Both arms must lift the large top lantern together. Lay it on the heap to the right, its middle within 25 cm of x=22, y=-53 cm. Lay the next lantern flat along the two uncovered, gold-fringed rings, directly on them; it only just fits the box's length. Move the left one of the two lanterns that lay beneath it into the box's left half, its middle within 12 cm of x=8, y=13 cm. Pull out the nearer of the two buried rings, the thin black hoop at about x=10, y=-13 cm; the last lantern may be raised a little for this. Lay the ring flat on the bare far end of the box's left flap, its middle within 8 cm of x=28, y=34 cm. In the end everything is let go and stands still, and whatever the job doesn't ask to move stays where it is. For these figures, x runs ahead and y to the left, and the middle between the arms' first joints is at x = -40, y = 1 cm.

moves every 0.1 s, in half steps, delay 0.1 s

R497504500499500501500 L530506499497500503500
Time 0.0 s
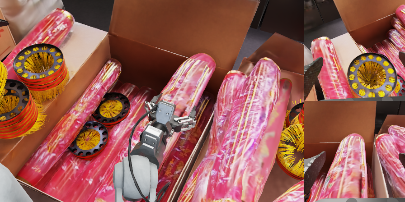C553 R520694399540525588591502458101e492709246 L392660450561559554566501425101e315569339

R496510501496500501500 L559512500494500506500
R493510501494500503500e533474499 L576516495493502507500
R491508503e542464498 L576516495496500507500
R493508501494500500500 L576516498496500507500
R491512503493500501500 L576518495494502508500
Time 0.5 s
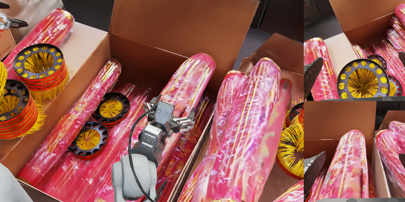C553 R519696399540529587590502457101e496705246 L407663450557563552567500426101e322566347

R493506504496500501500e534470503 L576516498494502508500
R491508503497500503500e542460500 L576514498494502506500
R493510501494500500500 L576514498494502506500e535496555
R491510503494500503500 L576516498494500508500e529502558
R491508503494500503500e527474507 L581512496494500506500
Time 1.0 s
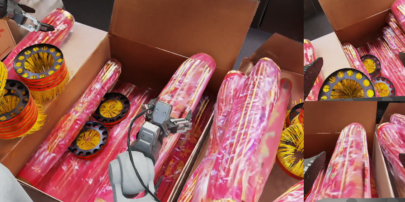C553 R518700399540534585590501457101e502700247 L424667450553569549568501426101e333563359

R491508503e535464505 L581512496494502506500
R493508501494500500500 L576514498494502506500e538508561
R493512501494500503500 L576514501494500506500e529516570
R493506504496500501500e521480510 L581514496493500504500
R491510503494500503500e528472509 L581514496494500506500
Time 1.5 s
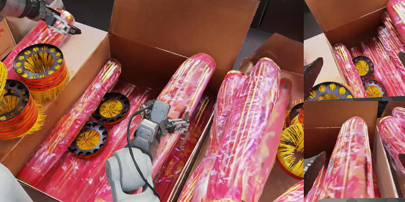C553 R516702399540539583590502456101e506697249 L443670449549575546569500427101e343564373

R494508503 L578516496496500507500e549518558
R496508501496500501500 L575518496496500507500e532532575
R496512501494502503500e517484511 L579520492490502504500
R494510503496502501500e523478514 L579522489491502506500
R496510501494500500500 L576522492493498504500e519572608
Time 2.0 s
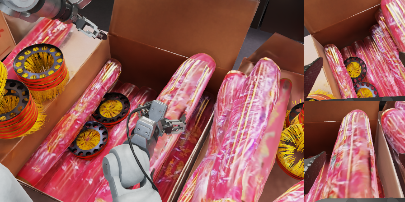C553 R514705399539544581589502455101e510693252 L461675449543580542569501428101e355570388

R496512501494500503500 L579526484491498503500e522584608
R496508501496500501500 L578530482492498500500
R494510503496500501500e518482513 L577530481492498500500
R493512501494500503500e523476514 L571534481492494497500e545584571
R497510503493502501500 L571536478492492494500e545584563
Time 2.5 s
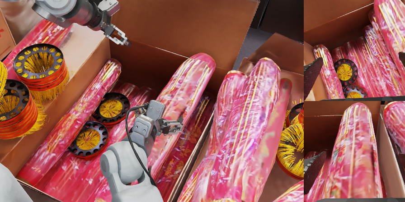C553 R512708400539548579589501455101e513690254 L478682446539583539571500430101e363587408

R496510501 L568540475490490493500
R493508504497500503500e513486513 L564542474493490493500
R494512503494500503500e518480513 L558546474494490494500e554560526
R499508501 L555548474493490496500e552566524
R496510501496500501500 L555550471492488494500
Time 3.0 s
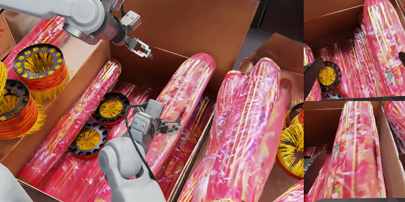C553 R511711400538553576589501455101e516688258 L493692441539583538577492437101e376603418

R496512501494500503500 L553550471492488494500
R494510503494502503500e514486517 L548552469492490494500e549562510
R496510501494502503500e517482517 L547552471494490494500e547572513
R497508503494500500500 L548554466492488494500
R499508501 L546550466493490496500
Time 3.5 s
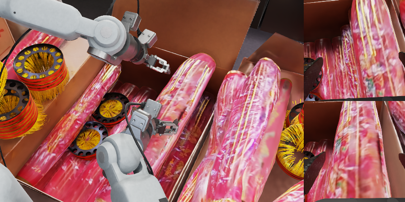C553 R509714400537557573589501454101e518686261 L506704434540584538583485446101e388618420

R496506501499500501500 L528530483494494497500e527554504
R497506500497500503500e513482510 L521526487496494499500e517560509
R499506501e515478513 L524524487496494496500
R504502501496502499500 L524526482497496497500
R500504500 L518520487497496497500e516550502
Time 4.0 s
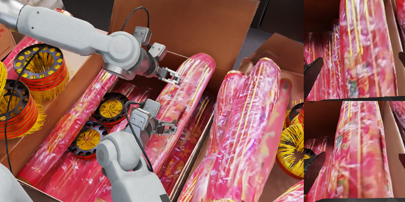C553 R509716400537559571589501454101e520684263 L513712429540584537585481451101e396629420

R497502503 L516514493e508558506
Re510482504 L511516489496496499500
R499502501e513478504 L510512493
R501502501 L511510492499498499500e506542500
R501502501499500501500 L511510494499498499500e504552501
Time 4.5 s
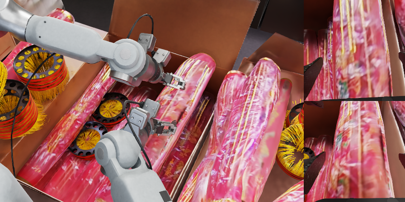C553 R508716400537560571589500454101e521682264 L516715427540584538586480454101e399637420

R503502500 L510514490494496497500
L506508494
L503502497
Re506488503 Le501512499
Re506488503 Le500512500
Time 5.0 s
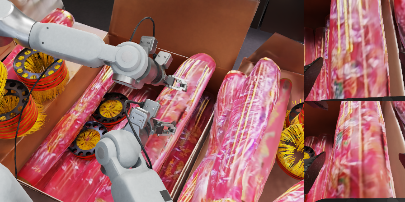C553 R508717400537561570589501454101e521682265 L518717426540584537587478456101e400644420

hold
hold
hold
R497526494499500499500 L506524497500500503500
R496546490 L511544494
R494542489 L509540492
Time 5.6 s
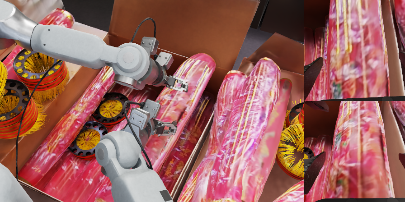C553 R508719400537560571589500453101e522681264 L519719426540584537587478456101e400646420

R499534493 L506534497
R501530499 L510530501
R499536496 L507536501
R497522497 L504522501
R497516500 L504516501
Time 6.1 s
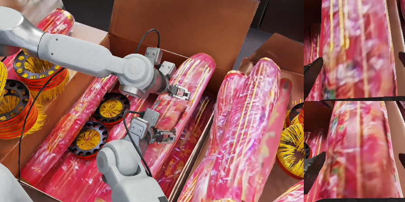C553 R508727399537561570588499453101e521682263 L520728426539584537587479456101e403650418

R499514501 L506516500
R497518500 L503522500
R497518500 L500520500
R497516500 L501518501
R497516500 L501518501
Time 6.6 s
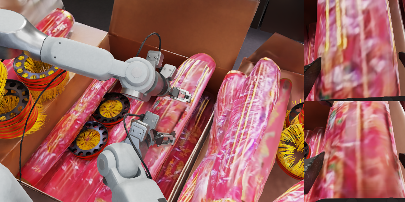C553 R508730399537561570588499453101e520683263 L522731426540584537587478455101e404652417

R497514500 L501518501
R496510499499500501469 L500512500501500501481
R497504500499500501469 L497506500501500501481
R500502500499500499475 L496504501501500501485
R500502500499500499478 L496506501501500501488
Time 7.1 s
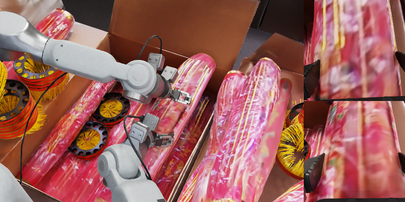C553 R508732399537561570588500453092e520684263 L522733425540584537587478455093e405653417

R500502500500500500478 L497506503501500501490
R500502500500500500479 L497506503501500501490
L496504501499500501490
L497504500
L497504500
L497504500
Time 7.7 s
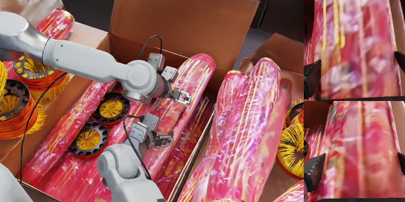C553 R508732399537561570588499453091e520684263 L522733426540584537587479455092e405652417

L497504500
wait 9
R499462496 L497466497
R499422493 L496428493
R499392496501500499490 L497398494
R503378500 L503388497
R503378500504500496490 L503392497499500499490
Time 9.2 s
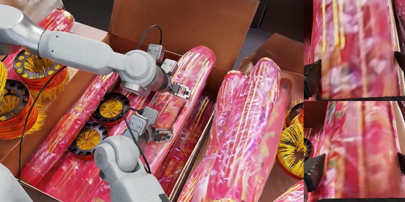C553 R506721397536565568589499454091e522680264 L521721424538585536587480455092e404647417

R507376499 L507392496
R523372495499498490490 L524390490493498493490
R535370490493498487490e528430523 L538392482487498487490e510478493
R545368489490498484490e530418524 L550390479483498483514e514488489
R548372486487496482490 L557394475480496483509
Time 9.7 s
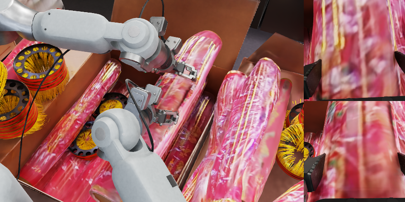C553 R510696393538568563589492455091e526669267 L524698420541586530587473458092e405639417

R554392486490496484490 L560408467482506479507
R560412483494498489490 L560422455483518474500
R557440478497498494490 L550446445485526470500e486536511
R551456478497498497490e475370426 L544460445488528470500e481552515
R548466478e467386435 L539472439490528470500
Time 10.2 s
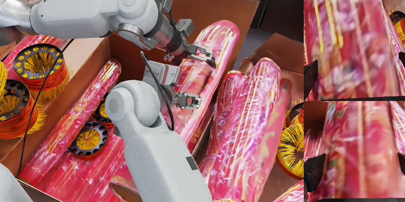C553 R523679388541571557589481459091e528641261 L536681414559580514575453454101e404641417

R550466479499498499490e459390439 L539470439495528469500
R553466476e454396442 L536470437499528467500
R553464476499498499490e448400447 L534470435499528467500
R554466475500498500490e447408454 L534474432497526466500
R554468475500498500490 L537474432497524463500
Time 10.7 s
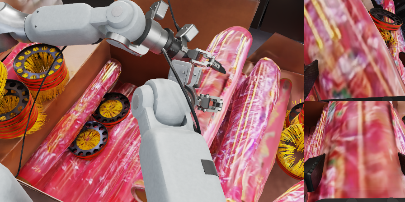C553 R534675382539574555590480462091e519618249 L545677405578562498549436441101e398650421

R558482474501498504490 L542484434492520466500e490502504
R561490474503498509490 L546492432485518470500e503492500
R540492483504500507490e469462486 L533494448490512482500
R541494485504500507490e479474490 L536496451489510483500
R551498481504500510490 L546496449485510479500e524506487
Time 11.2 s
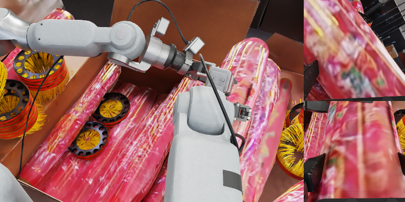C553 R548675375535576555592485463090e511606243 L554677395590541485525423441101e397654421

R544498485504500510490 L537498455483508483500e523492489
R543496486504500510490e489480500 L534500455487508484500
R551496483506500511490e487474504 L544496454486510477500
R545498483503500509490 L537500455487508482500
R547498490508500511490 L521500470493504493500e523484489
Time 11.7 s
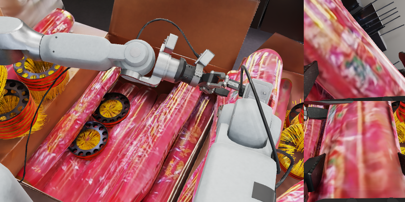C553 R561677369528579555592494462090e508603242 L563679387594524475509413451101e402658418

R555500491511500517490e503494511 L514490483e517464497
R544498493510502513490e494472520 L510486493
R555504485507504510490 L499482507
R558510485510500516490 L487480518
R550508488507502510490e511498520 L489480517
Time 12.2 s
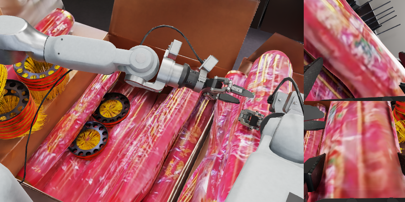C553 R572678366517577561592509463090e509602245 L564680385594523473508412452101e403656417

R544510488504504510490e510492527 L477478525
R538512490506500517490 L463474536
R542516492508502517490 L453470555e449470531
R540516492506504511490 L456470543e453468527
R527512496504502510490e514504526 L463476528
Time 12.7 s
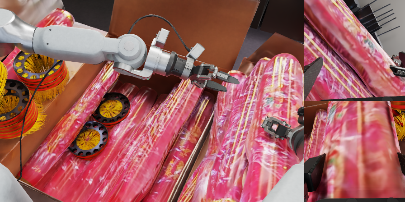C553 R582682363508575565590524462090e514605250 L556678395594523473508412453101e395654422

R518506499504500507490e508496523 L476480515
R516504499503500506490 L482478513
R514502500503500506490 L483478511
R514502503504500504490 L484480515
R511500503 L489480511
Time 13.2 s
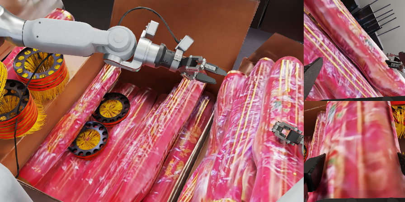C553 R586684362503574567587531462090e516606255 L549677400594523473508412452101e388651425

R507498504503500503490 L490480507
R506498506503500503490 L491480506
R506498506503498503490 L491480506
R506498506504498504490e506498517 L491480506
R506498506 L493480504
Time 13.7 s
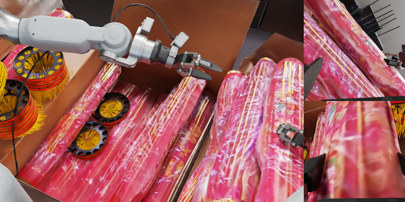C553 R588686361500573568586534463090e518607257 L547676403594523473508412452101e385651426

R504496504 L497482500
R501494504 L500482497
R501494504 L501482496
R501494504 L503482497
R500494506 L503482497
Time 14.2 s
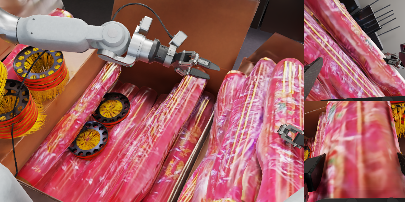C553 R589686361499573569586536463090e518607258 L546676404594523473508412452101e384651426

R501494504 L501486499
R501494504 L501492499
R501494504 L501496499
R500496503
hold
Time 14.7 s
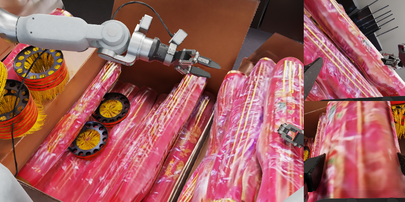C553 R589686362500572569586535463090e518607258 L546674403594522473507412452101e384650426

hold
hold
R499498501500500500514
R500500500500500500511
R499500501500500500509
hold
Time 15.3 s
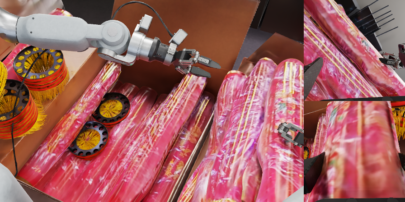C553 R589685362501572569586535463099e518606258 L546674403594522473507412452101e384650427

R496506499
R496506499
R497506497
R507476501 L484500521508504503500
R517448506 L469498542518506504500
R525426512 L461496566524504507500
R520448509 L474500545516502504500
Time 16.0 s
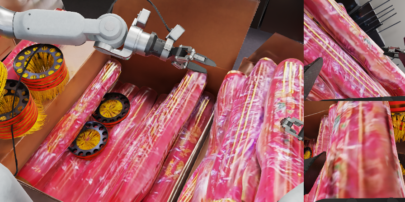C553 R590678363499573569586536463100e518604260 L542674407592526471507417445101e382647427

R496466518497502494500 L473498541516504504500
R469472531494502491500 L461506549523506509500
R459462538496498490500 L463498562523502506500e476448504
R449480536494498489500e470458498 L467496555520504506500e480446500
R442498535493500487500e469458497 L464504549521506510500
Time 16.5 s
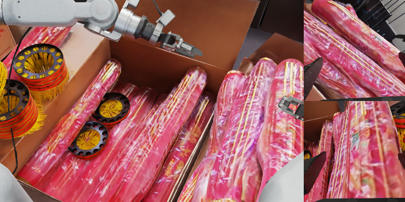C553 R587669369505574567588529461100e514598261 L534673418590535472507427432101e376639428

R429504536493498487500 L463500559521504507500
R452506522496498493500 L476500541514500503500
R453504524496498493500 L477504537513500504500e490462496
R449502531494500489500 L470504538517504506500e493450493
R430500540493498487500e470460515 L466498553521504507500
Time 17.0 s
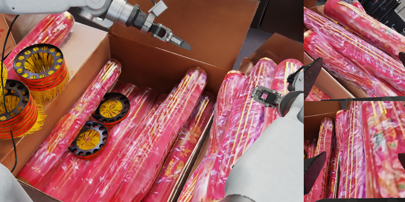C553 R574670376513577563590518460100e508591261 L527673427587543474507438422101e373630428

R453502527496498493500e477470517 L476502538514502506500
R455508522494498491500 L477502537513502504500
R450512526493502487500 L471504537516504507500e496460490
R430510538493498487500 L467500552518502507500e496450487
R453506524496498493500 L478498538513502504500
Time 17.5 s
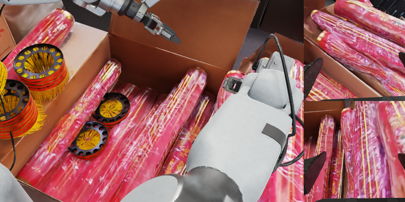C553 R561671384520578559591508459100e502583265 L521672436584550477506450414101e372622426

R456516521494500494500 L479502532513502504500
R452522525494502491500 L474506534514504506500
R432530533493498493500 L471498542517504506500e500460486
R455524519496498496500 L479500535511500503500e504460484
R459530518496500499500 L479502532513500504500
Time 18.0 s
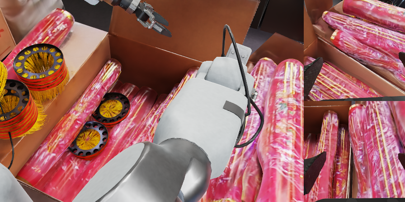C553 R549675390525579555591500458100e498578271 L515672444581555480504461408101e371615424

R456538518496504501500 L473506532514504506500
R440548522494500503500 L471500539514504506500
R462532512 L483498531510500504500e507474487
R465536512496500501500 L481500530510500504500e507470484
R460544517497504500500 L479504530514504506500
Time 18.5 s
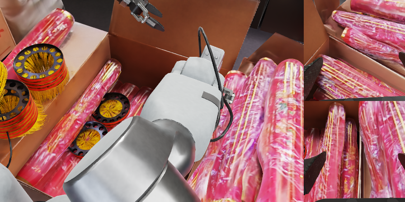C553 R539683395525581552590500457100e497576278 L511671450579559484503470405101e371609422

R446558517496502501500e524518530 L473502541516502504500
R463540508e530524510 L483500528508500503500
R463540511499500504500 L483500522508500503500e506480489
R460546517497502503500 L480502528510502504500e507478487
R449560514494502503500 L476502532514504506500
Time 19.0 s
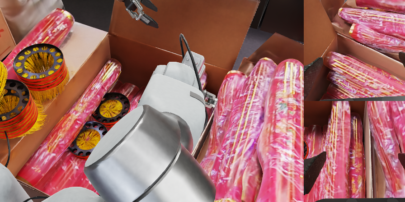C553 R529693398526583550589500455100e501579284 L506671456577563488501480402101e372605420

R467538510e531528517 L483502528508500503500
R470542507496500501500e541540513 L486498523507500501500
R466554514497502503500 L481500524508502503500
R456568515496502504500 L479498530511502503500e503486492
R473546507e530536524 L484500524507500501500e504486490
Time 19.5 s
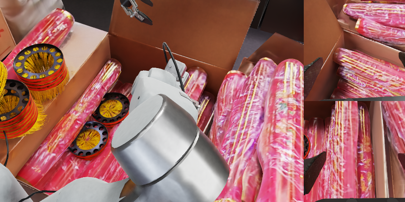C553 R520705401525585547588499453100e507585293 L502671461575566491499488401101e372603418

R480546506e539548514 L486502520507500504500
R477558511 L486502520507502504500
R469574508496500501500 L484498524508502503500
R480550503e527542524 L489500520507500501500
R489548506e535554513 L490500515506500503500
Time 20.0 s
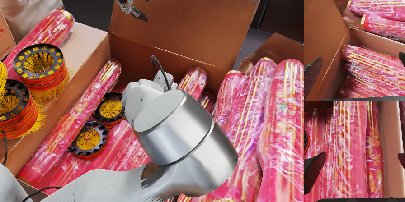C553 R514719403525586545588499453100e512594302 L499671465573568494497494400101e373601417

R490560507 L487502515506500503500
R486572503 L487500518506500503500
R493550501497500500500 L490500513
R494540503e521542513 L493500513503500500500
R497536506e523546509 L494502508
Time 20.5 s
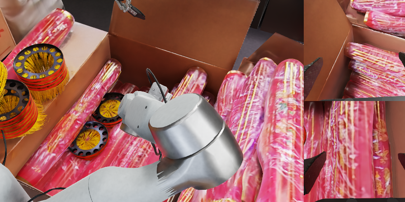C553 R511731404525586544588498453100e517604308 L497671468572569496497498400101e373600417

R494540503 L494502508
R497530503499500501500 L493504507501500501500
R500524503 L494504508
R500518503e510524504 L494502508
R500516503e510526501 L496502507
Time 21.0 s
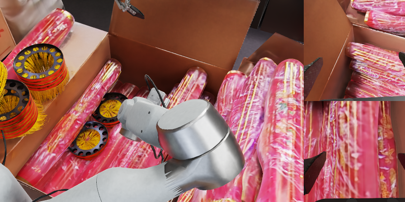C553 R510739404524587543589498454100e520610310 L497670468572569496496499400101e372600417

R500516503 L496504504
R501516501 L494504506501500501500
R501516501 L494504506
R501512501 L497502506
R503506503
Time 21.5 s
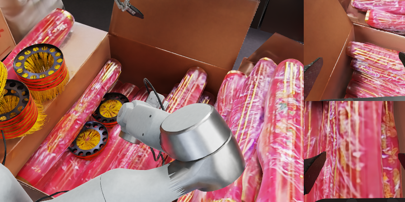C553 R509742404524587543588498453100e521614312 L496671469572569496496499400101e372600417

R503500503
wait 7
R500522500
R500544500
R499552496499502501500
R501546496
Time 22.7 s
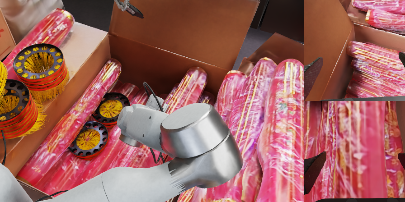C553 R509747405525586544588499453100e521617314 L496671469572569497496499400101e372600417

R501536499
R500522497e506520503
R500518497e506518500
R500516500
R501518499
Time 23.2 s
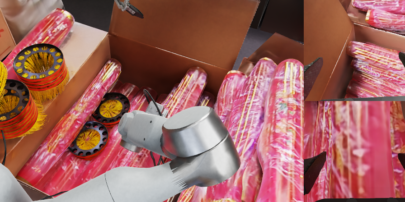C553 R509754405525587543588498453100e522623317 L496671469572569497496499400101e372600417

R500516500
R499516499
R500516500
R501514499
R501508499497500500460
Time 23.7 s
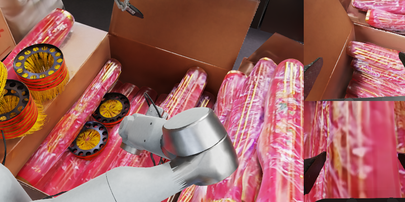C553 R509758405525587543588499452100e522625318 L496671469572569497496499400101e372600417

R500504497497500500460
R501500499500500500464e503504494
R501500499500500500478
R501500499500500500479
R501500499500500500479
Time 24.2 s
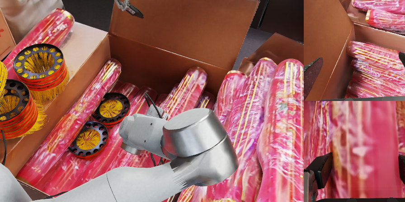C553 R509759405525587543588498453077e522626318 L496671469572569497496499400101e372600417

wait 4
R499470499
R497440500
R472440520
R445458535
R439478532e493508524
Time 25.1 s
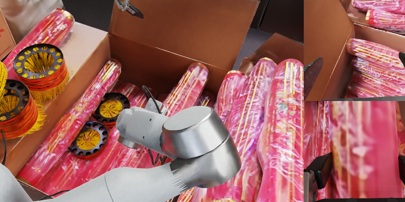C553 R507751405525587542588498452077e521622317 L496671469572569497496499400101e372600417

R440490531e494522528
R435502531
R423506536501496499490
R452502525
R453504524e491528525
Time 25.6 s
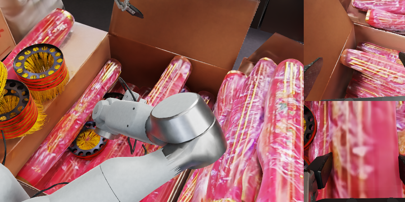C553 R492750412525587542588497453077e518625326 L496671469572569497496499400101e372600417

R446506528e490538532
R422506538
R452502525
R455502525
R446504528e483542534
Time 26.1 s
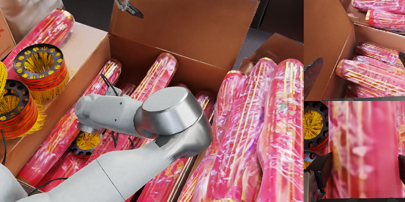C553 R480752417526587542588497453077e514631335 L496671469572569497496499400101e372600417

R423506536503496500490e477554539
R450504524
R453504524
R446506531
R423510536e466558539
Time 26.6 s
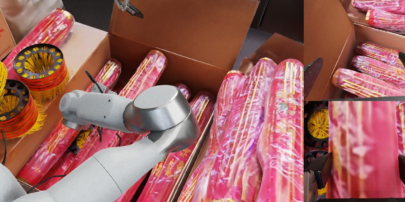C553 R468754423526587543589496454077e509639342 L496671469572569497496499400101e372600417

R453504524e486554517
R457518519500500500490
R449528525
R438532528e464566527
R465542518e483578506
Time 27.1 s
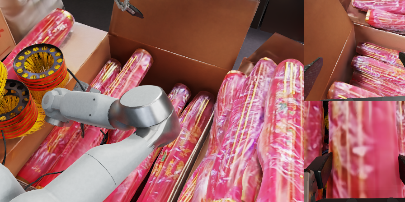C553 R454759428527586543589495455077e502650350 L496671469572569497496499400101e372600417

R483554508
R490552501
R493536504e494548491
R496528504e500552486
R496528501
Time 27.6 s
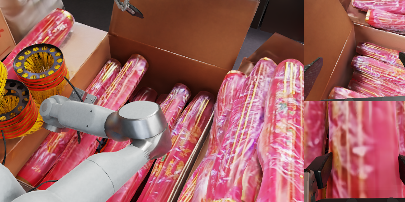C553 R451769430527586543589495455077e499664350 L496671469572569497496499400101e372600417

R497522503
R499512504
R496510504e502532487
R494510503e502538484
R496516499
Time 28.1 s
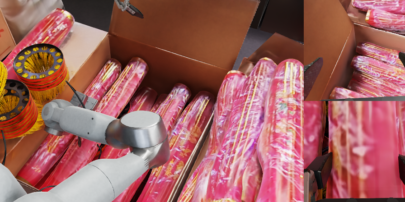C553 R451774430527586543589495455077e498671348 L496671469572569497496499400101e372600417

R497514503
R496510504
R496504504e500518492
R496500501e500516492
hold
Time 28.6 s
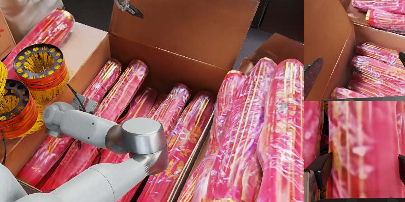C553 R451777430527586543589495455077e498675346 L496671469572569497496499400101e372600417

hold
hold
hold
R497500500501500501516
R497500500500500500516
R499500501500500500514
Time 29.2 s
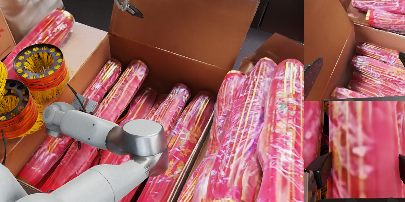C553 R451777430526586543589496455083e498676345 L496671469572569497496499400101e372600417

hold
hold
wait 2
R500466500
R500430500
R501400507503498500505
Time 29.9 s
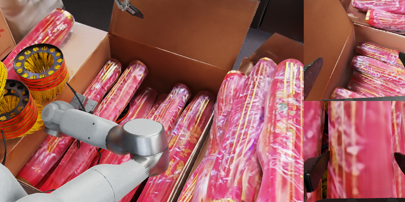C553 R450773429526587543589495455092e499675345 L496671469572569497496499400101e372600417

R500394506503498500505e524466493
R523406489500500500508e538466476
R544420476500500503505
R562448469
R562472467500500503500
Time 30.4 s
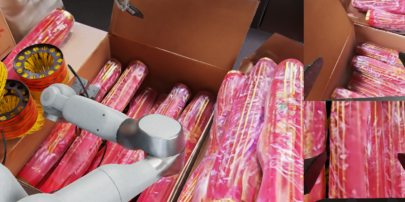C553 R457752427526587543589496455099e508665340 L496671469572569497496499400101e372600417

R555488465
R560488467499502501500e540470452
R561490465e539468451
R562492467497500500500
R561496465
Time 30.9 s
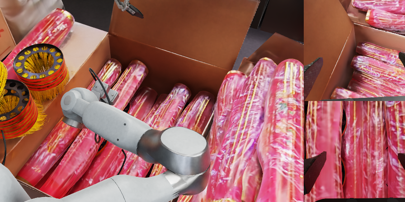C553 R472749418524588542589497454099e519659327 L496671469572569497496499400101e372600417

R563494464499500501500
R563496464
R560504467499502501500
R557514467
R557518469
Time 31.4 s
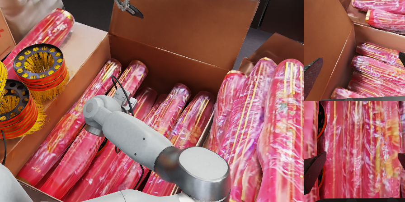C553 R486749410523589540589498454099e526656313 L496671469572569497496499400101e372600417

R534512480e509508463
R520518486e504516476
R516526490
R518528487
R517524489
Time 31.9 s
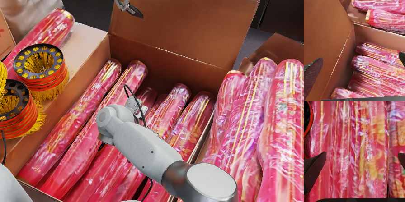C553 R493754406523589540589498454099e528658305 L496671469572569497496499400101e372600417

R514520492
R513518493
R513516493
R511514492
R511514492
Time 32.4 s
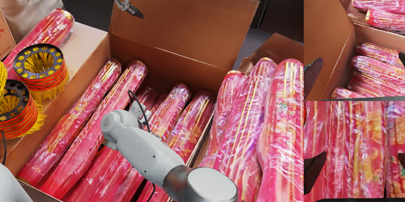C553 R496758405523589540589498454099e528659304 L496671469572569497496499400101e372600417

R510512493
R507508496
R506504497
R503502497
hold
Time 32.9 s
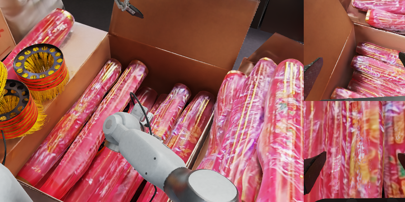C553 R497760404523589540589498454099e528660303 L496671469572569497496499400101e372600417

hold
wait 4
R500522500
R500544500
R497554497
R499546499
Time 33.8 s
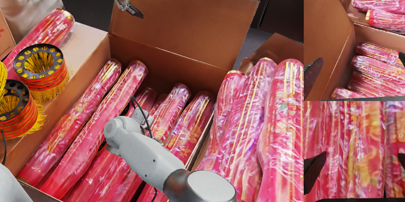C553 R497765404523589540589498454099e528662303 L496671469572569497496499400101e372600417

R500536500
R500520500
R499516501
R499516504
R499518501
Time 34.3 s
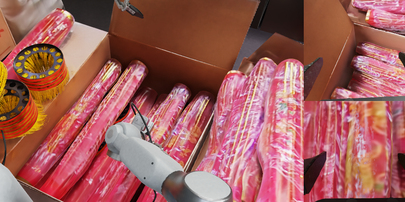C553 R498772404523589540589498454099e527665305 L496671469572569497496499400101e372600417

R499516501
R499516501e496518499
R499516501e496518499
R499514501
R500506503499500501460
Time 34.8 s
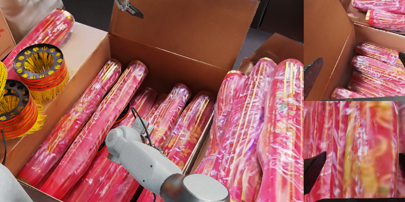C553 R498776403523589540589498454099e526668305 L496671469572569497496499400101e372600417

R497500506499500501460
R497498506500500500464
R503498503501500499479
R503498503501500499479
R503498503500500500479
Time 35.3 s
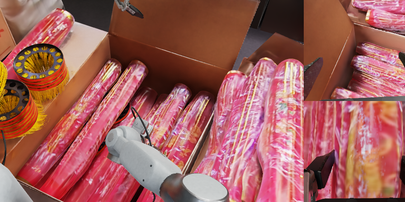C553 R497777404522589539589498454077e526668305 L496671469572569497496499400101e372600417

R503498503
hold
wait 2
R500462506
R500426508
R496402521
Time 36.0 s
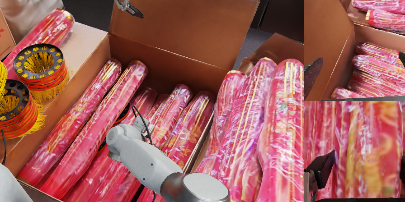C553 R498773403523590538588497453077e526667305 L496671469572569497496499400101e372600417

R490402524
R470412529e500486508
R454418536e494496525
R432442542
R428464540501498499490
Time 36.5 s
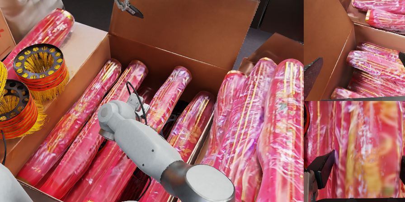C553 R493753409523589538588497453077e527661308 L496671469572569497496499400101e372600417

R435476536
R435480536
R436482538503498497490
R435486536
R436486535
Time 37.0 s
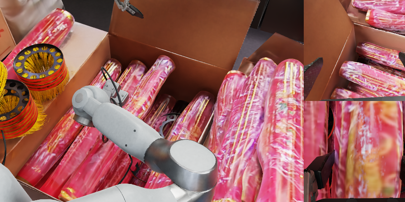C553 R477748417525589539588495454077e520662323 L496671469572569497496499400101e372600417

R436488535
R436488535e461486563
R435490533499498499490e457480565
R439486538
R437488536
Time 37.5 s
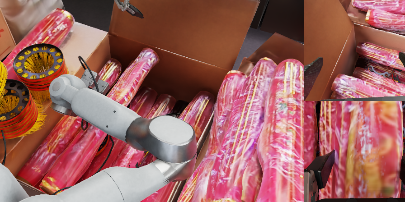C553 R461746425525589538589494454077e511661338 L496671469572569497496499400101e372600417

R445504532
R453516527501500499490e459492544
R460522519e462490538
R482510513
R496514507
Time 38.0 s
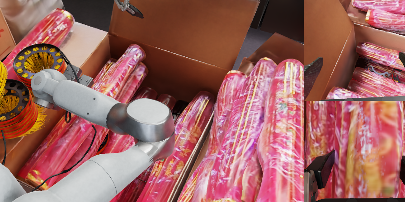C553 R449748432526589538589494454077e501661348 L496671469572569497496499400101e372600417

R499522501
R496526499e493498507
R493522499e493494507
R499508501
R499506501
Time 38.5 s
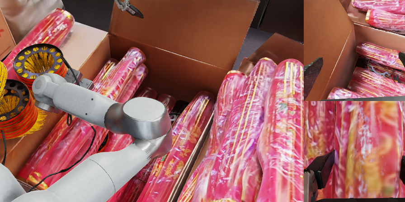C553 R449753432526589538589493454077e500661350 L496671469572569497496499400101e372600417

R497510503
R496514501
R494518500
R493512499
R496506499
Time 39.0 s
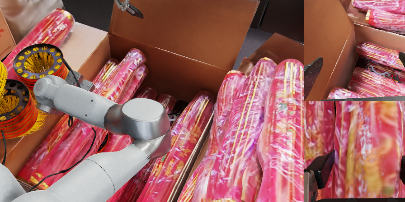C553 R449756432527588538589493454077e499662350 L496671469572569497496499400101e372600417

R496502499
R496502499
R496502499
R496502499
R496502499
R496500499
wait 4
R499500501500500500520
R499500501500500500520
R500500500500500500517
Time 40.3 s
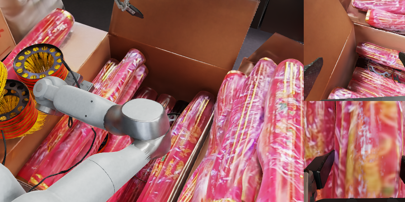C553 R449756432526588539589494455084e499662350 L496671469572569497496499400101e372600417

R503500500500500500505
hold
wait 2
R501470499
R500440500
R500424506
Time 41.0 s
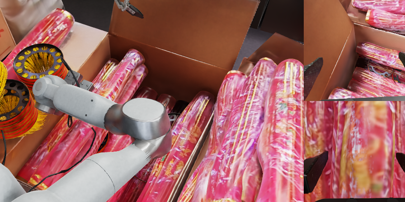C553 R449753432526589538589493454095e500661349 L496671469572569497496499400101e372600417

R507426501501500499505
R514426497501500499505
R514430497
R533446490503498500500e531444475
R551460481506498500500e544446459
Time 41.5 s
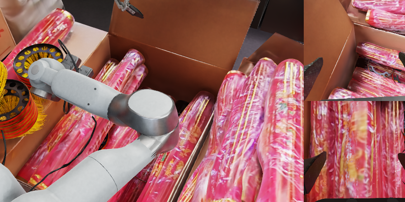C553 R452736431526588539589494455099e504652347 L496671469572569497496499400101e372600417

R561468479506498497500
R553478476504498499500 L492522480503506503500
R553484476506498500500 L482544462504514507500
R557486475e540468447 L476560450501520510500
R535492482e520466469 L486538469500512506500
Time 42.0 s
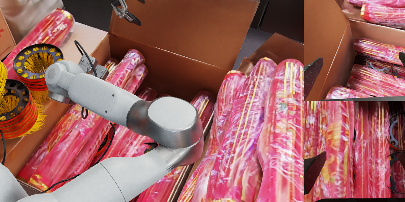C553 R466729426526586543589496455099e515644336 L494676465570572493489501401101e372600417

R535488485503498497500 L486538472501510504500
R545488481504496499500 L482548462503516506500
R560486475 L475560452501520510500
R535492485 L483540469500512506500
R534490486504500499500 L486540469500512506500
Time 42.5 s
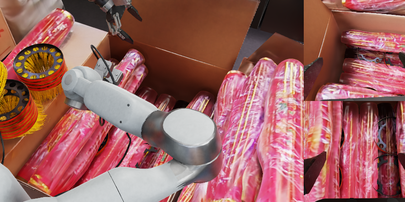C553 R477726422525585545590496456099e521639324 L490687456564575486476502403101e372601417

R543488481 L482548459501516507500
R557488475503498500500 L476562450501518510500
R533492488 L485542465501512507500
R534492486503500500500 L486540466501512507500
R541488485504498499500 L483548460501516507500
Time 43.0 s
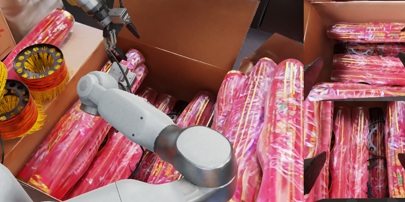C553 R486724418525584548590498458099e526637313 L486697448558579480465502406101e373602418

R557486481 L481560449500520508500
R533492488503500500500 L486542466500512506500
R533490493e509508463 L489538466501512507500
R541490493503498500500 L488546459504516507500
R554488492506500500500 L486560446503520509500
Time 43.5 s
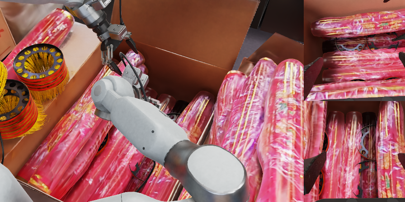C553 R496721415525582551591499459100e529637303 L483707439551582474453502412101e376603418

R535492493 L488542465500512506500
R534492497 L492540466500510506491
R540488500503498497500 L490548459501514504491
R558484499506500497500 L489560443503518506493e513524510
R535494499 L492540463501510504500e500522511
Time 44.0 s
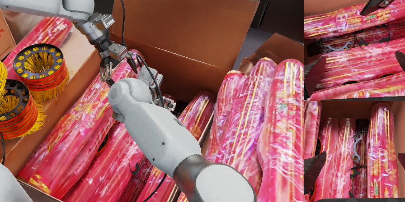C553 R507718415525580554591500459100e531638294 L481719429543585470442501419093e381605418

R535492502501502499500 L500534460499508501487
R540490506503500497500 L499544459501512501487
R554486506506502497500 L495560443501516504491
R534492503 L497540460500510503500
R531492503 L497538463500510503488e507524507
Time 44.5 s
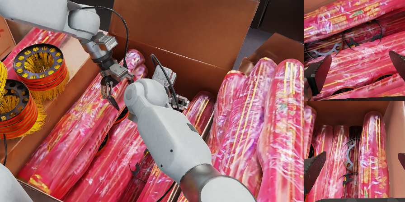C553 R516716416526578557591500459100e531638289 L480730419538587467434501425080e384610419

R537490509503500497500 L500546458503512503488e511530509
R551486512504502496500 L502554442501514501491
R531494506 L500536458501510501500
R528492506503500500500 L500536460500510503487
R534490509 L503544458503512503487e517536506
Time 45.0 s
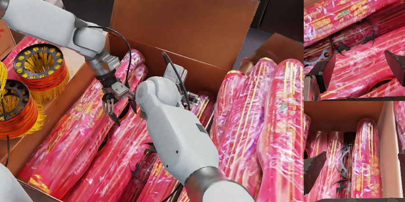C553 R524714418527577558591500459100e531637287 L480740409533588466427501432067e388616420

R547488510503502497500 L502556445501516504491e520546509
R530492507 L503534458499510501500
R525494506501502499500 L505534462500510500487
R530492507504500499500 L503544458501512501487
R540488509 L500558441501514504491e524548502
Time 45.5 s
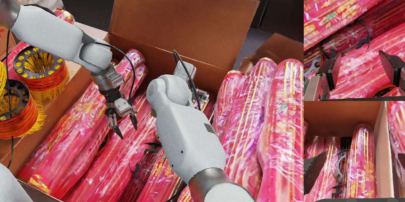C553 R531712420527575560591500459100e531637286 L481750400528589464420501440051e392623421

R527494504e499484499 L499538465503510503500e504544510
R525494506e497482503 L506536466500508500490
R525492509503500497500 L507548465500510500490
R530492507 L503560455500512503492
R520496503 L499542470500506503500e507548504
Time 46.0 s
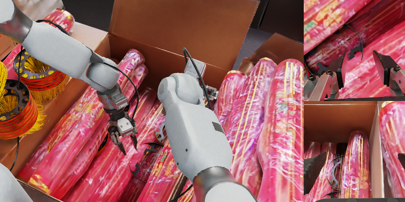C553 R537710422528573562591500459100e531635286 L481762390522590463414500448037e397632420

R516498502 L503536486e493550510
R513498502 L506532489
R511496503e497484503 L504534487
R510496501e497482503 L504528493
R507496501501500499500 L503524494e491538506
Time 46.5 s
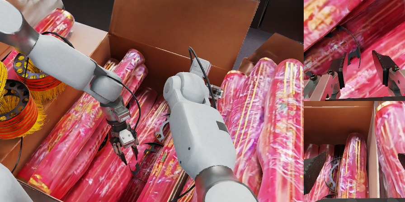C553 R541709422528573562591500459100e531634286 L482771386521590463414500450036e399642421

R506500503 L501520496e486538508
R504500501 L503514492
R506500500 L503514494
R504500501 L501514499
R504500501e499484504 L501516496
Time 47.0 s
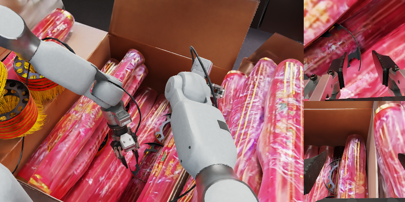C553 R542709423528573563591500459100e531633286 L482775385521591463414500449036e398648421

Re497482506 L501512496e493522501
L500506497e490518504
hold
hold
hold
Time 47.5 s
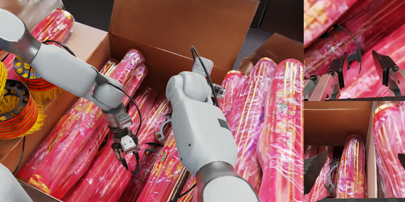C553 R542709423529573562591499459100e530631286 L483777385521590463414500450036e397651421

hold
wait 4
L499520501500500500486
L497534503500502500486
L496538501500502500490
L497530503
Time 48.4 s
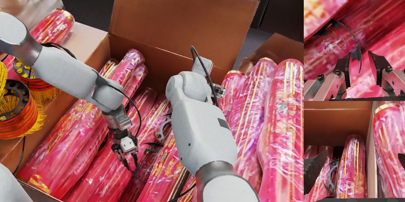C553 R542709423529573562591499459100e530631286 L482781385521590463413500450024e397654421

L499520501
L500518500
L501516499
L501516499
L501516499
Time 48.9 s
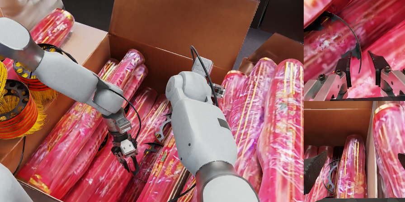C553 R542709423529573562591499459100e530631286 L481786386521590463413500450022e398657420

L501516499
L500516497
L501508499500500500477
L500502497500500500477
L501500499501500499486
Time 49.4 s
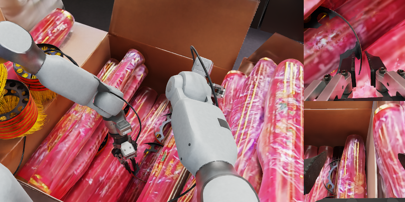C553 R542709423529573562591499459100e530631286 L482789386521591463413500450009e399660419

hold
hold
hold
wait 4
L503490497503500509497
L506482497507500516497
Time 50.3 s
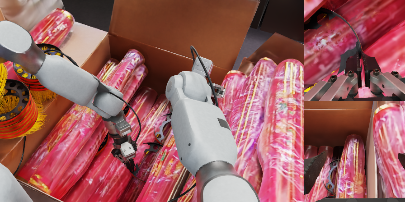C553 R542709423529573562591499459100e530631286 L482788386521591464414500450003e400659419

L509474497508502520497
L510470499508500520497
L511470497510500518497
L513474496508500517497
L511478497507500516497
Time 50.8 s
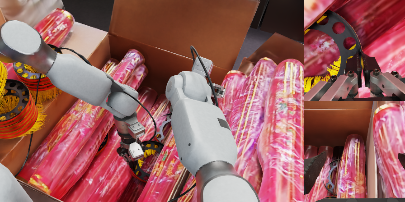C553 R542709423529573562591499459100e530631286 L483783385504596472414489450003e408655414

L509480497504498513497
L501482499503496511497
L499482501501496510497
L487486507501498507497
L479492510501498504497
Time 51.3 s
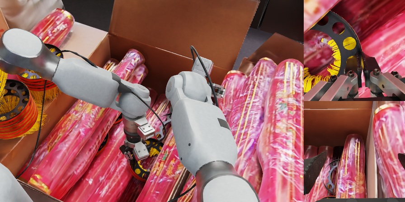C553 R542709423529573562591499459100e530631286 L481779386492597476416481449003e408662413

L466494517
L459494521
L460492522e472466525
L466490517500500497497e476462521
L472488517
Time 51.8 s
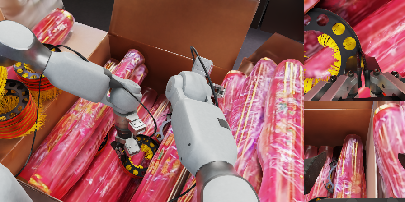C553 R542709423529573562591499459100e530631286 L473777389491597477417480448003e402659418

L482492510
L484480507497500494497
L480466508494500491497
L486474511497500494497e473470515
L500488503e497480503
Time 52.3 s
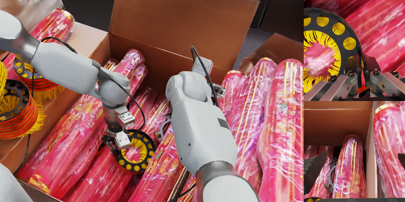C553 R542709423529573562591499459100e530631286 L467773392495597475416482449003e395653422

hold
hold
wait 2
L506460509500490497497
L510422516501480496497
L521406530501476493497
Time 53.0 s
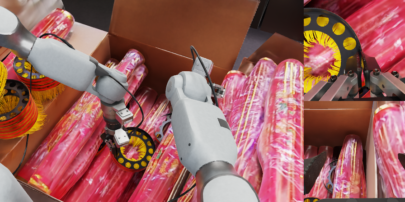C553 R542709423529573562591499459100e530631286 L467768393497597475418483445003e393649423

L525410531501476493497e474432508
L532424541502470487497e470438507
L534432554504468484497
L533440557502466484497
L541438550497466483497
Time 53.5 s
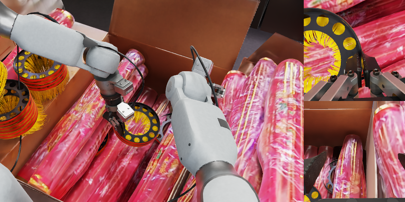C553 R542709423529573562591499459100e530631286 L475748403513597477434491425003e384636426

L542436554499464482497e470454501
L539438557500464483497e477442497
L528442565503466486497
L522448565502466484497
L515450567500464486497e466466500
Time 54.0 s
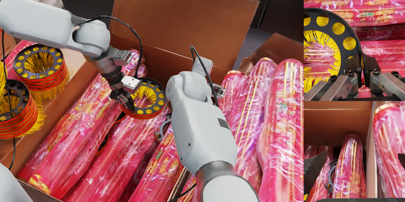C553 R542709423529573562591499459100e530631286 L484733417533593484460499408003e375629427

L509450567499464490497e477452494
L497456579503468497497
L491464576501470499497
L494470562501474499497e494460489
L490472561501474499497e499448484
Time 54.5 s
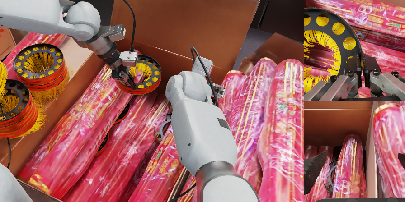C553 R542709423529573562591499459100e530631286 L485723432542591494488499401003e369623427

L481472572504474501497
L477476573501474501497
L478476569500474500497e496462487
L478474569501472499497e503452480
L477474573504474501497
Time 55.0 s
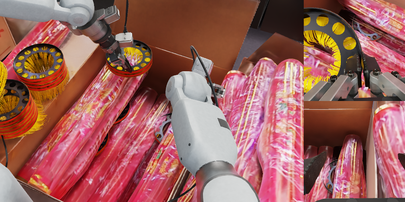C553 R542709423529573562591499459100e530631286 L482717447543590504512498401003e368614424

L471478570501474501497
L470480569501470501497e503466483
L473484561503474500497e511456477
L467486561504474501497
L457492562501468501497
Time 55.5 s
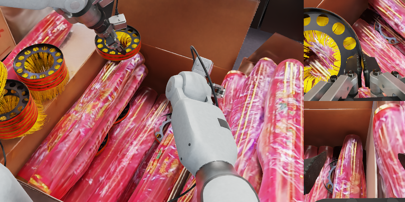C553 R542709423529573562591499459100e530631286 L475712463540590515535500406003e368605420

L464494549500476500497e509470483
L461498544500476500497e514462477
L447500552503470503497
L454502539503476503497
L456508529500476500497e500482489
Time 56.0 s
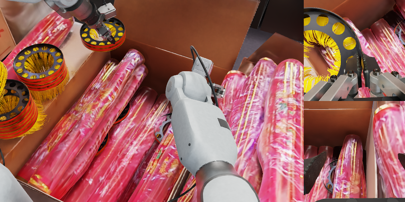C553 R542709423529573562591499459100e530631286 L465711475535591524557500418003e368600417

L447512532500470500497e499480487
L449512531503478503497
L456518524500476500497
L453524527500468500497
L455544525500480500497
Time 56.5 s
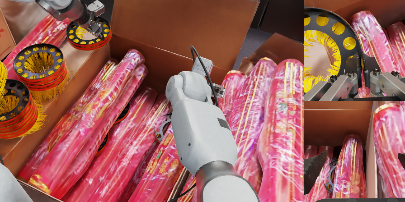C553 R542709423529573562591499459100e530631286 L455714482529590532575500434003e367598417

L470556515
L474556508
L486532506e484530518
L493526504e484530518
L500526503
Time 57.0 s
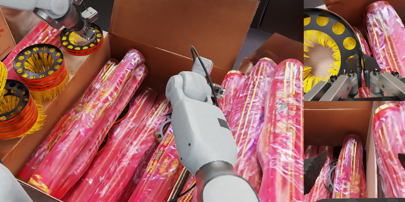C553 R542709423529573562591499459100e530631286 L448724485527590534578500438003e365603420

L499528501
L497522503
L499518501
L499518501e491522511
L499516501e491522511
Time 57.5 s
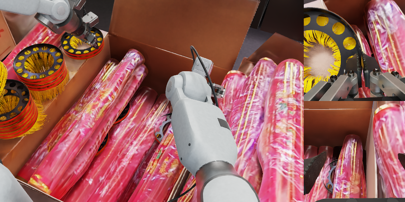C553 R542709423529573562591499459100e530631286 L448729486527590534578500438003e365607422

L499518499
L500514500
L499508501
hold
hold
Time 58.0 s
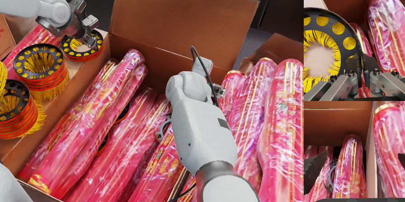C553 R542709423529573562591499459100e530631286 L448732486527590534578500438003e364610423

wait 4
L500502500500500500525
L500500500500500500525
L500500500499500501521
L501500499499500501506
hold
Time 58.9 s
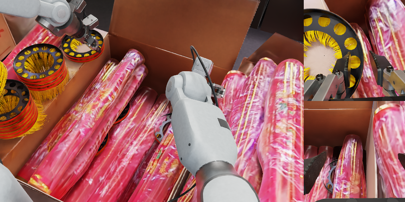C553 R542709423529573562591499459100e530631286 L448732486526590534579500438027e364610423

L501502496
hold
L501474499
L501444499
L518410502506500497500
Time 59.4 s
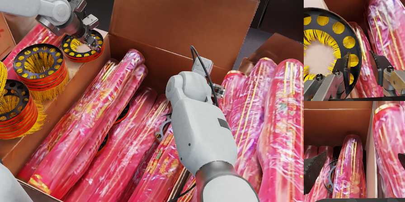C553 R542709423529573562591499459100e530631286 L448730485526591533578500438027e364609422

L531396497509498494500
L540392489509500492500
L541392488509502492500
L524434493506502497500
L510474499
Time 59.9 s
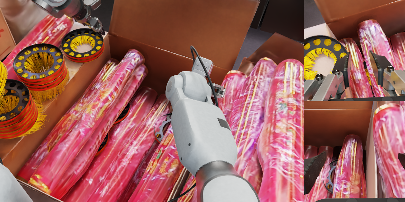C553 R542709423529573562591499459100e530631286 L455706484530587538579500438027e361599417

hold
hold
hold
R487524484494502500500
R475548472486502500500
R459564464482502501500
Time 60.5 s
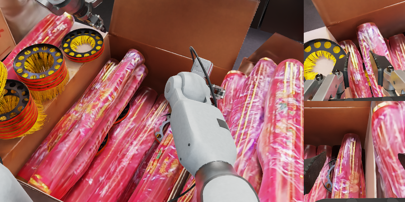C553 R541711421530574560591498458100e530631287 L456705484530587539578500438027e361598416

R459562464483502500500
R459562464483502500500
R461564463482502501500
R462562464482502501500
R464562463482502501500
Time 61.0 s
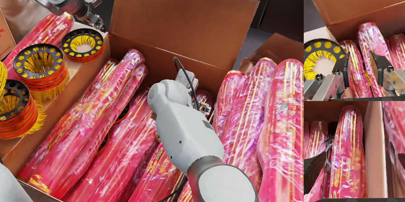C553 R533725412531582547589492456100e530632292 L456705484530587539578500438027e361598416

R462562464482500501500
R462562464482502501500
R464562463482502498500
R462562462482502498500
R476540476489500500500
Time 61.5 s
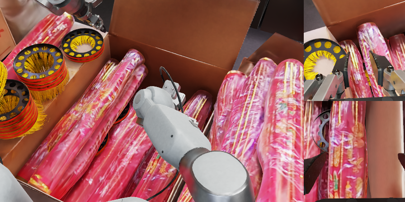C553 R524740404532589533588484456100e529634300 L456705484530587539578500438027e361598416

R476540479490500501495
R473548470484502501495
R466558463482502501500
R480538477489502500500
R485532481492502500500
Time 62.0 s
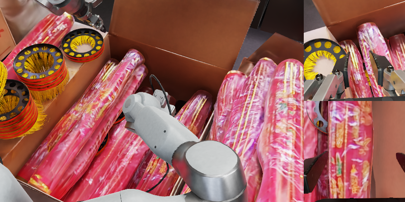C553 R517751397532592522588480457096e528637306 L456705484530587539578500438027e361598416

R485530481492502500500
R483530480492502500500
R487524484493502501500
R490520487
R493518490496500499500
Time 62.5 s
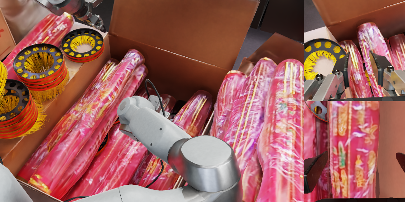C553 R514757394532593516587478457096e527640311 L456705484530587539578500438027e361598416

R492516489494500500500
R490514490
R496514490496500499500
R494516489
R494510494
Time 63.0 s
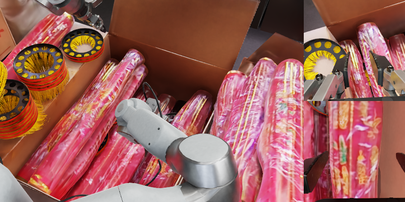C553 R512760392533594513587476457096e527641313 L456705484530587539578500438027e361598416

R499504496
hold
hold
R506518500499502501500
R510536501
R516546502
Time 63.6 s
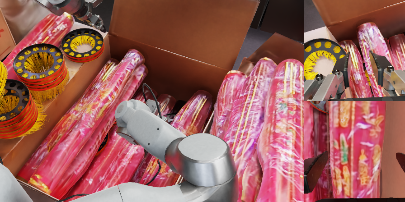C553 R512762392532594512587476457096e526642314 L456705484530587539578500438027e361598416

R516546502
R514540503
R513534502
R511528500
R507518499
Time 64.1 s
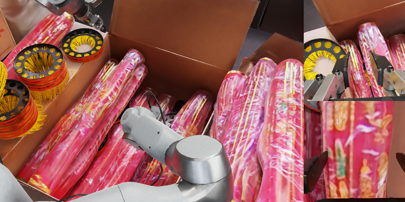C553 R515772392532594512587476457096e525647316 L456705484530587539578500438027e361598416

R506514500
R506514503
R507516501
R506516500
R506516500
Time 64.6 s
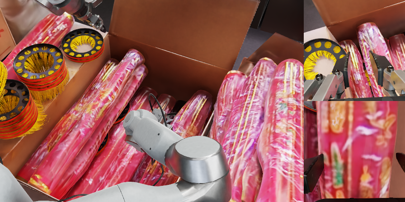C553 R517775393532594512587476457096e525649317 L456705484530587539578500438027e361598416

R504516501
R503510500500500500460
R501504499500500500460
R501500499500500500469
R501500499500500500474
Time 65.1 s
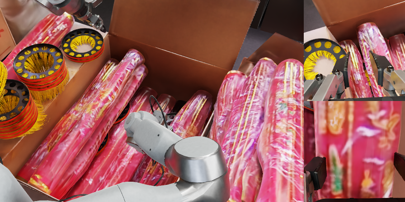C553 R517778393532594512587476457082e525650317 L456705484530587539578500438027e361598416

R501500499500500500474
R500500500500500500474
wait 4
R506490497
R510480496
R516484493500496500490
R520490497
R518494496500496500490
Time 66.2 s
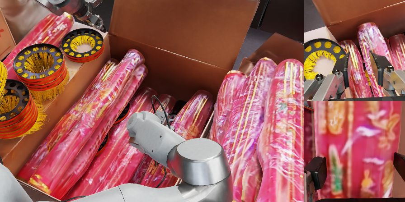C553 R519776391532594512588476458081e526649315 L456705484530587539578500438027e361598416

R516494499
R513498502
R511506503
R508510503
R507508501
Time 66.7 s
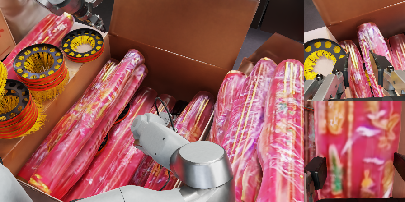C553 R521777391531594513589476460081e526648314 L456705484530587539578500438027e361598416

R506506500
R506504500
R506502500
R506502500
R506502500
R506502500
R506502500
R506502500
R506502500
R506502500
R506502500
R506502500
R506502500
R506502500501500499514
R506502500501500499514
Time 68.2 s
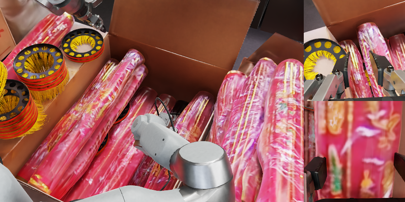C553 R521777391531594513589476460082e526649314 L456705484530587539578500438027e361598416

R507502499500500500512
hold
hold
hold
hold
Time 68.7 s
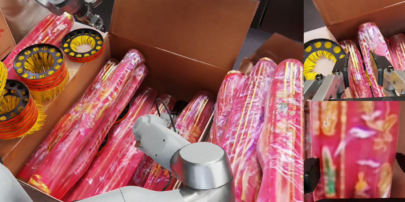C553 R522777391531594513589476460094e526648313 L456705484530587539578500438027e361598416

R489476497
R480452494
R476434498
R477432500
R472422497
R468412496
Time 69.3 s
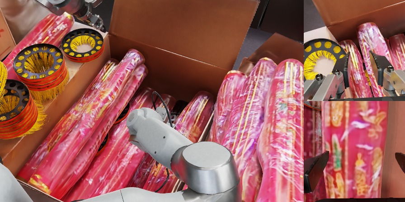C553 R518765388531594512588476460094e528643310 L456705484530587539578500438027e361598416

R466406497
R468406496
R480440500
R491476506
hold
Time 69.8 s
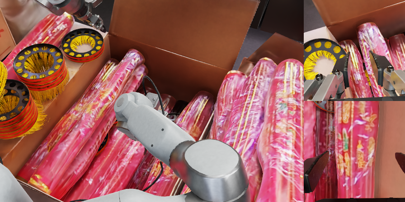C553 R512747387531594513589476460094e528634305 L456705484530587539578500438027e361598416

hold
hold
hold
hold
hold
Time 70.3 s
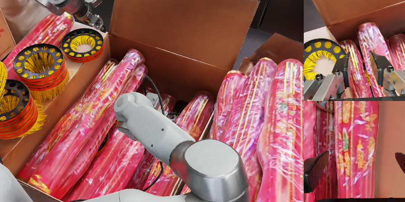C553 R512747387531594513589476460094e528634305 L456705484530587539578500438027e361598416

hold
hold
hold
hold
hold
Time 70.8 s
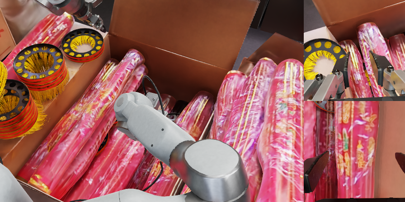C553 R512747387531594513589476460094e528634305 L456705484530587539578500438027e361598416

hold
hold
hold
hold
hold
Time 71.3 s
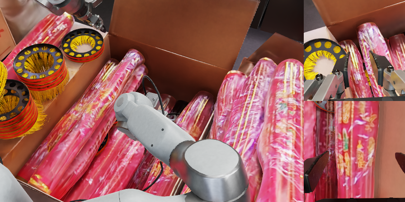C553 R512747387531594513589476460094e528634305 L456705484530587539578500438027e361598416

done
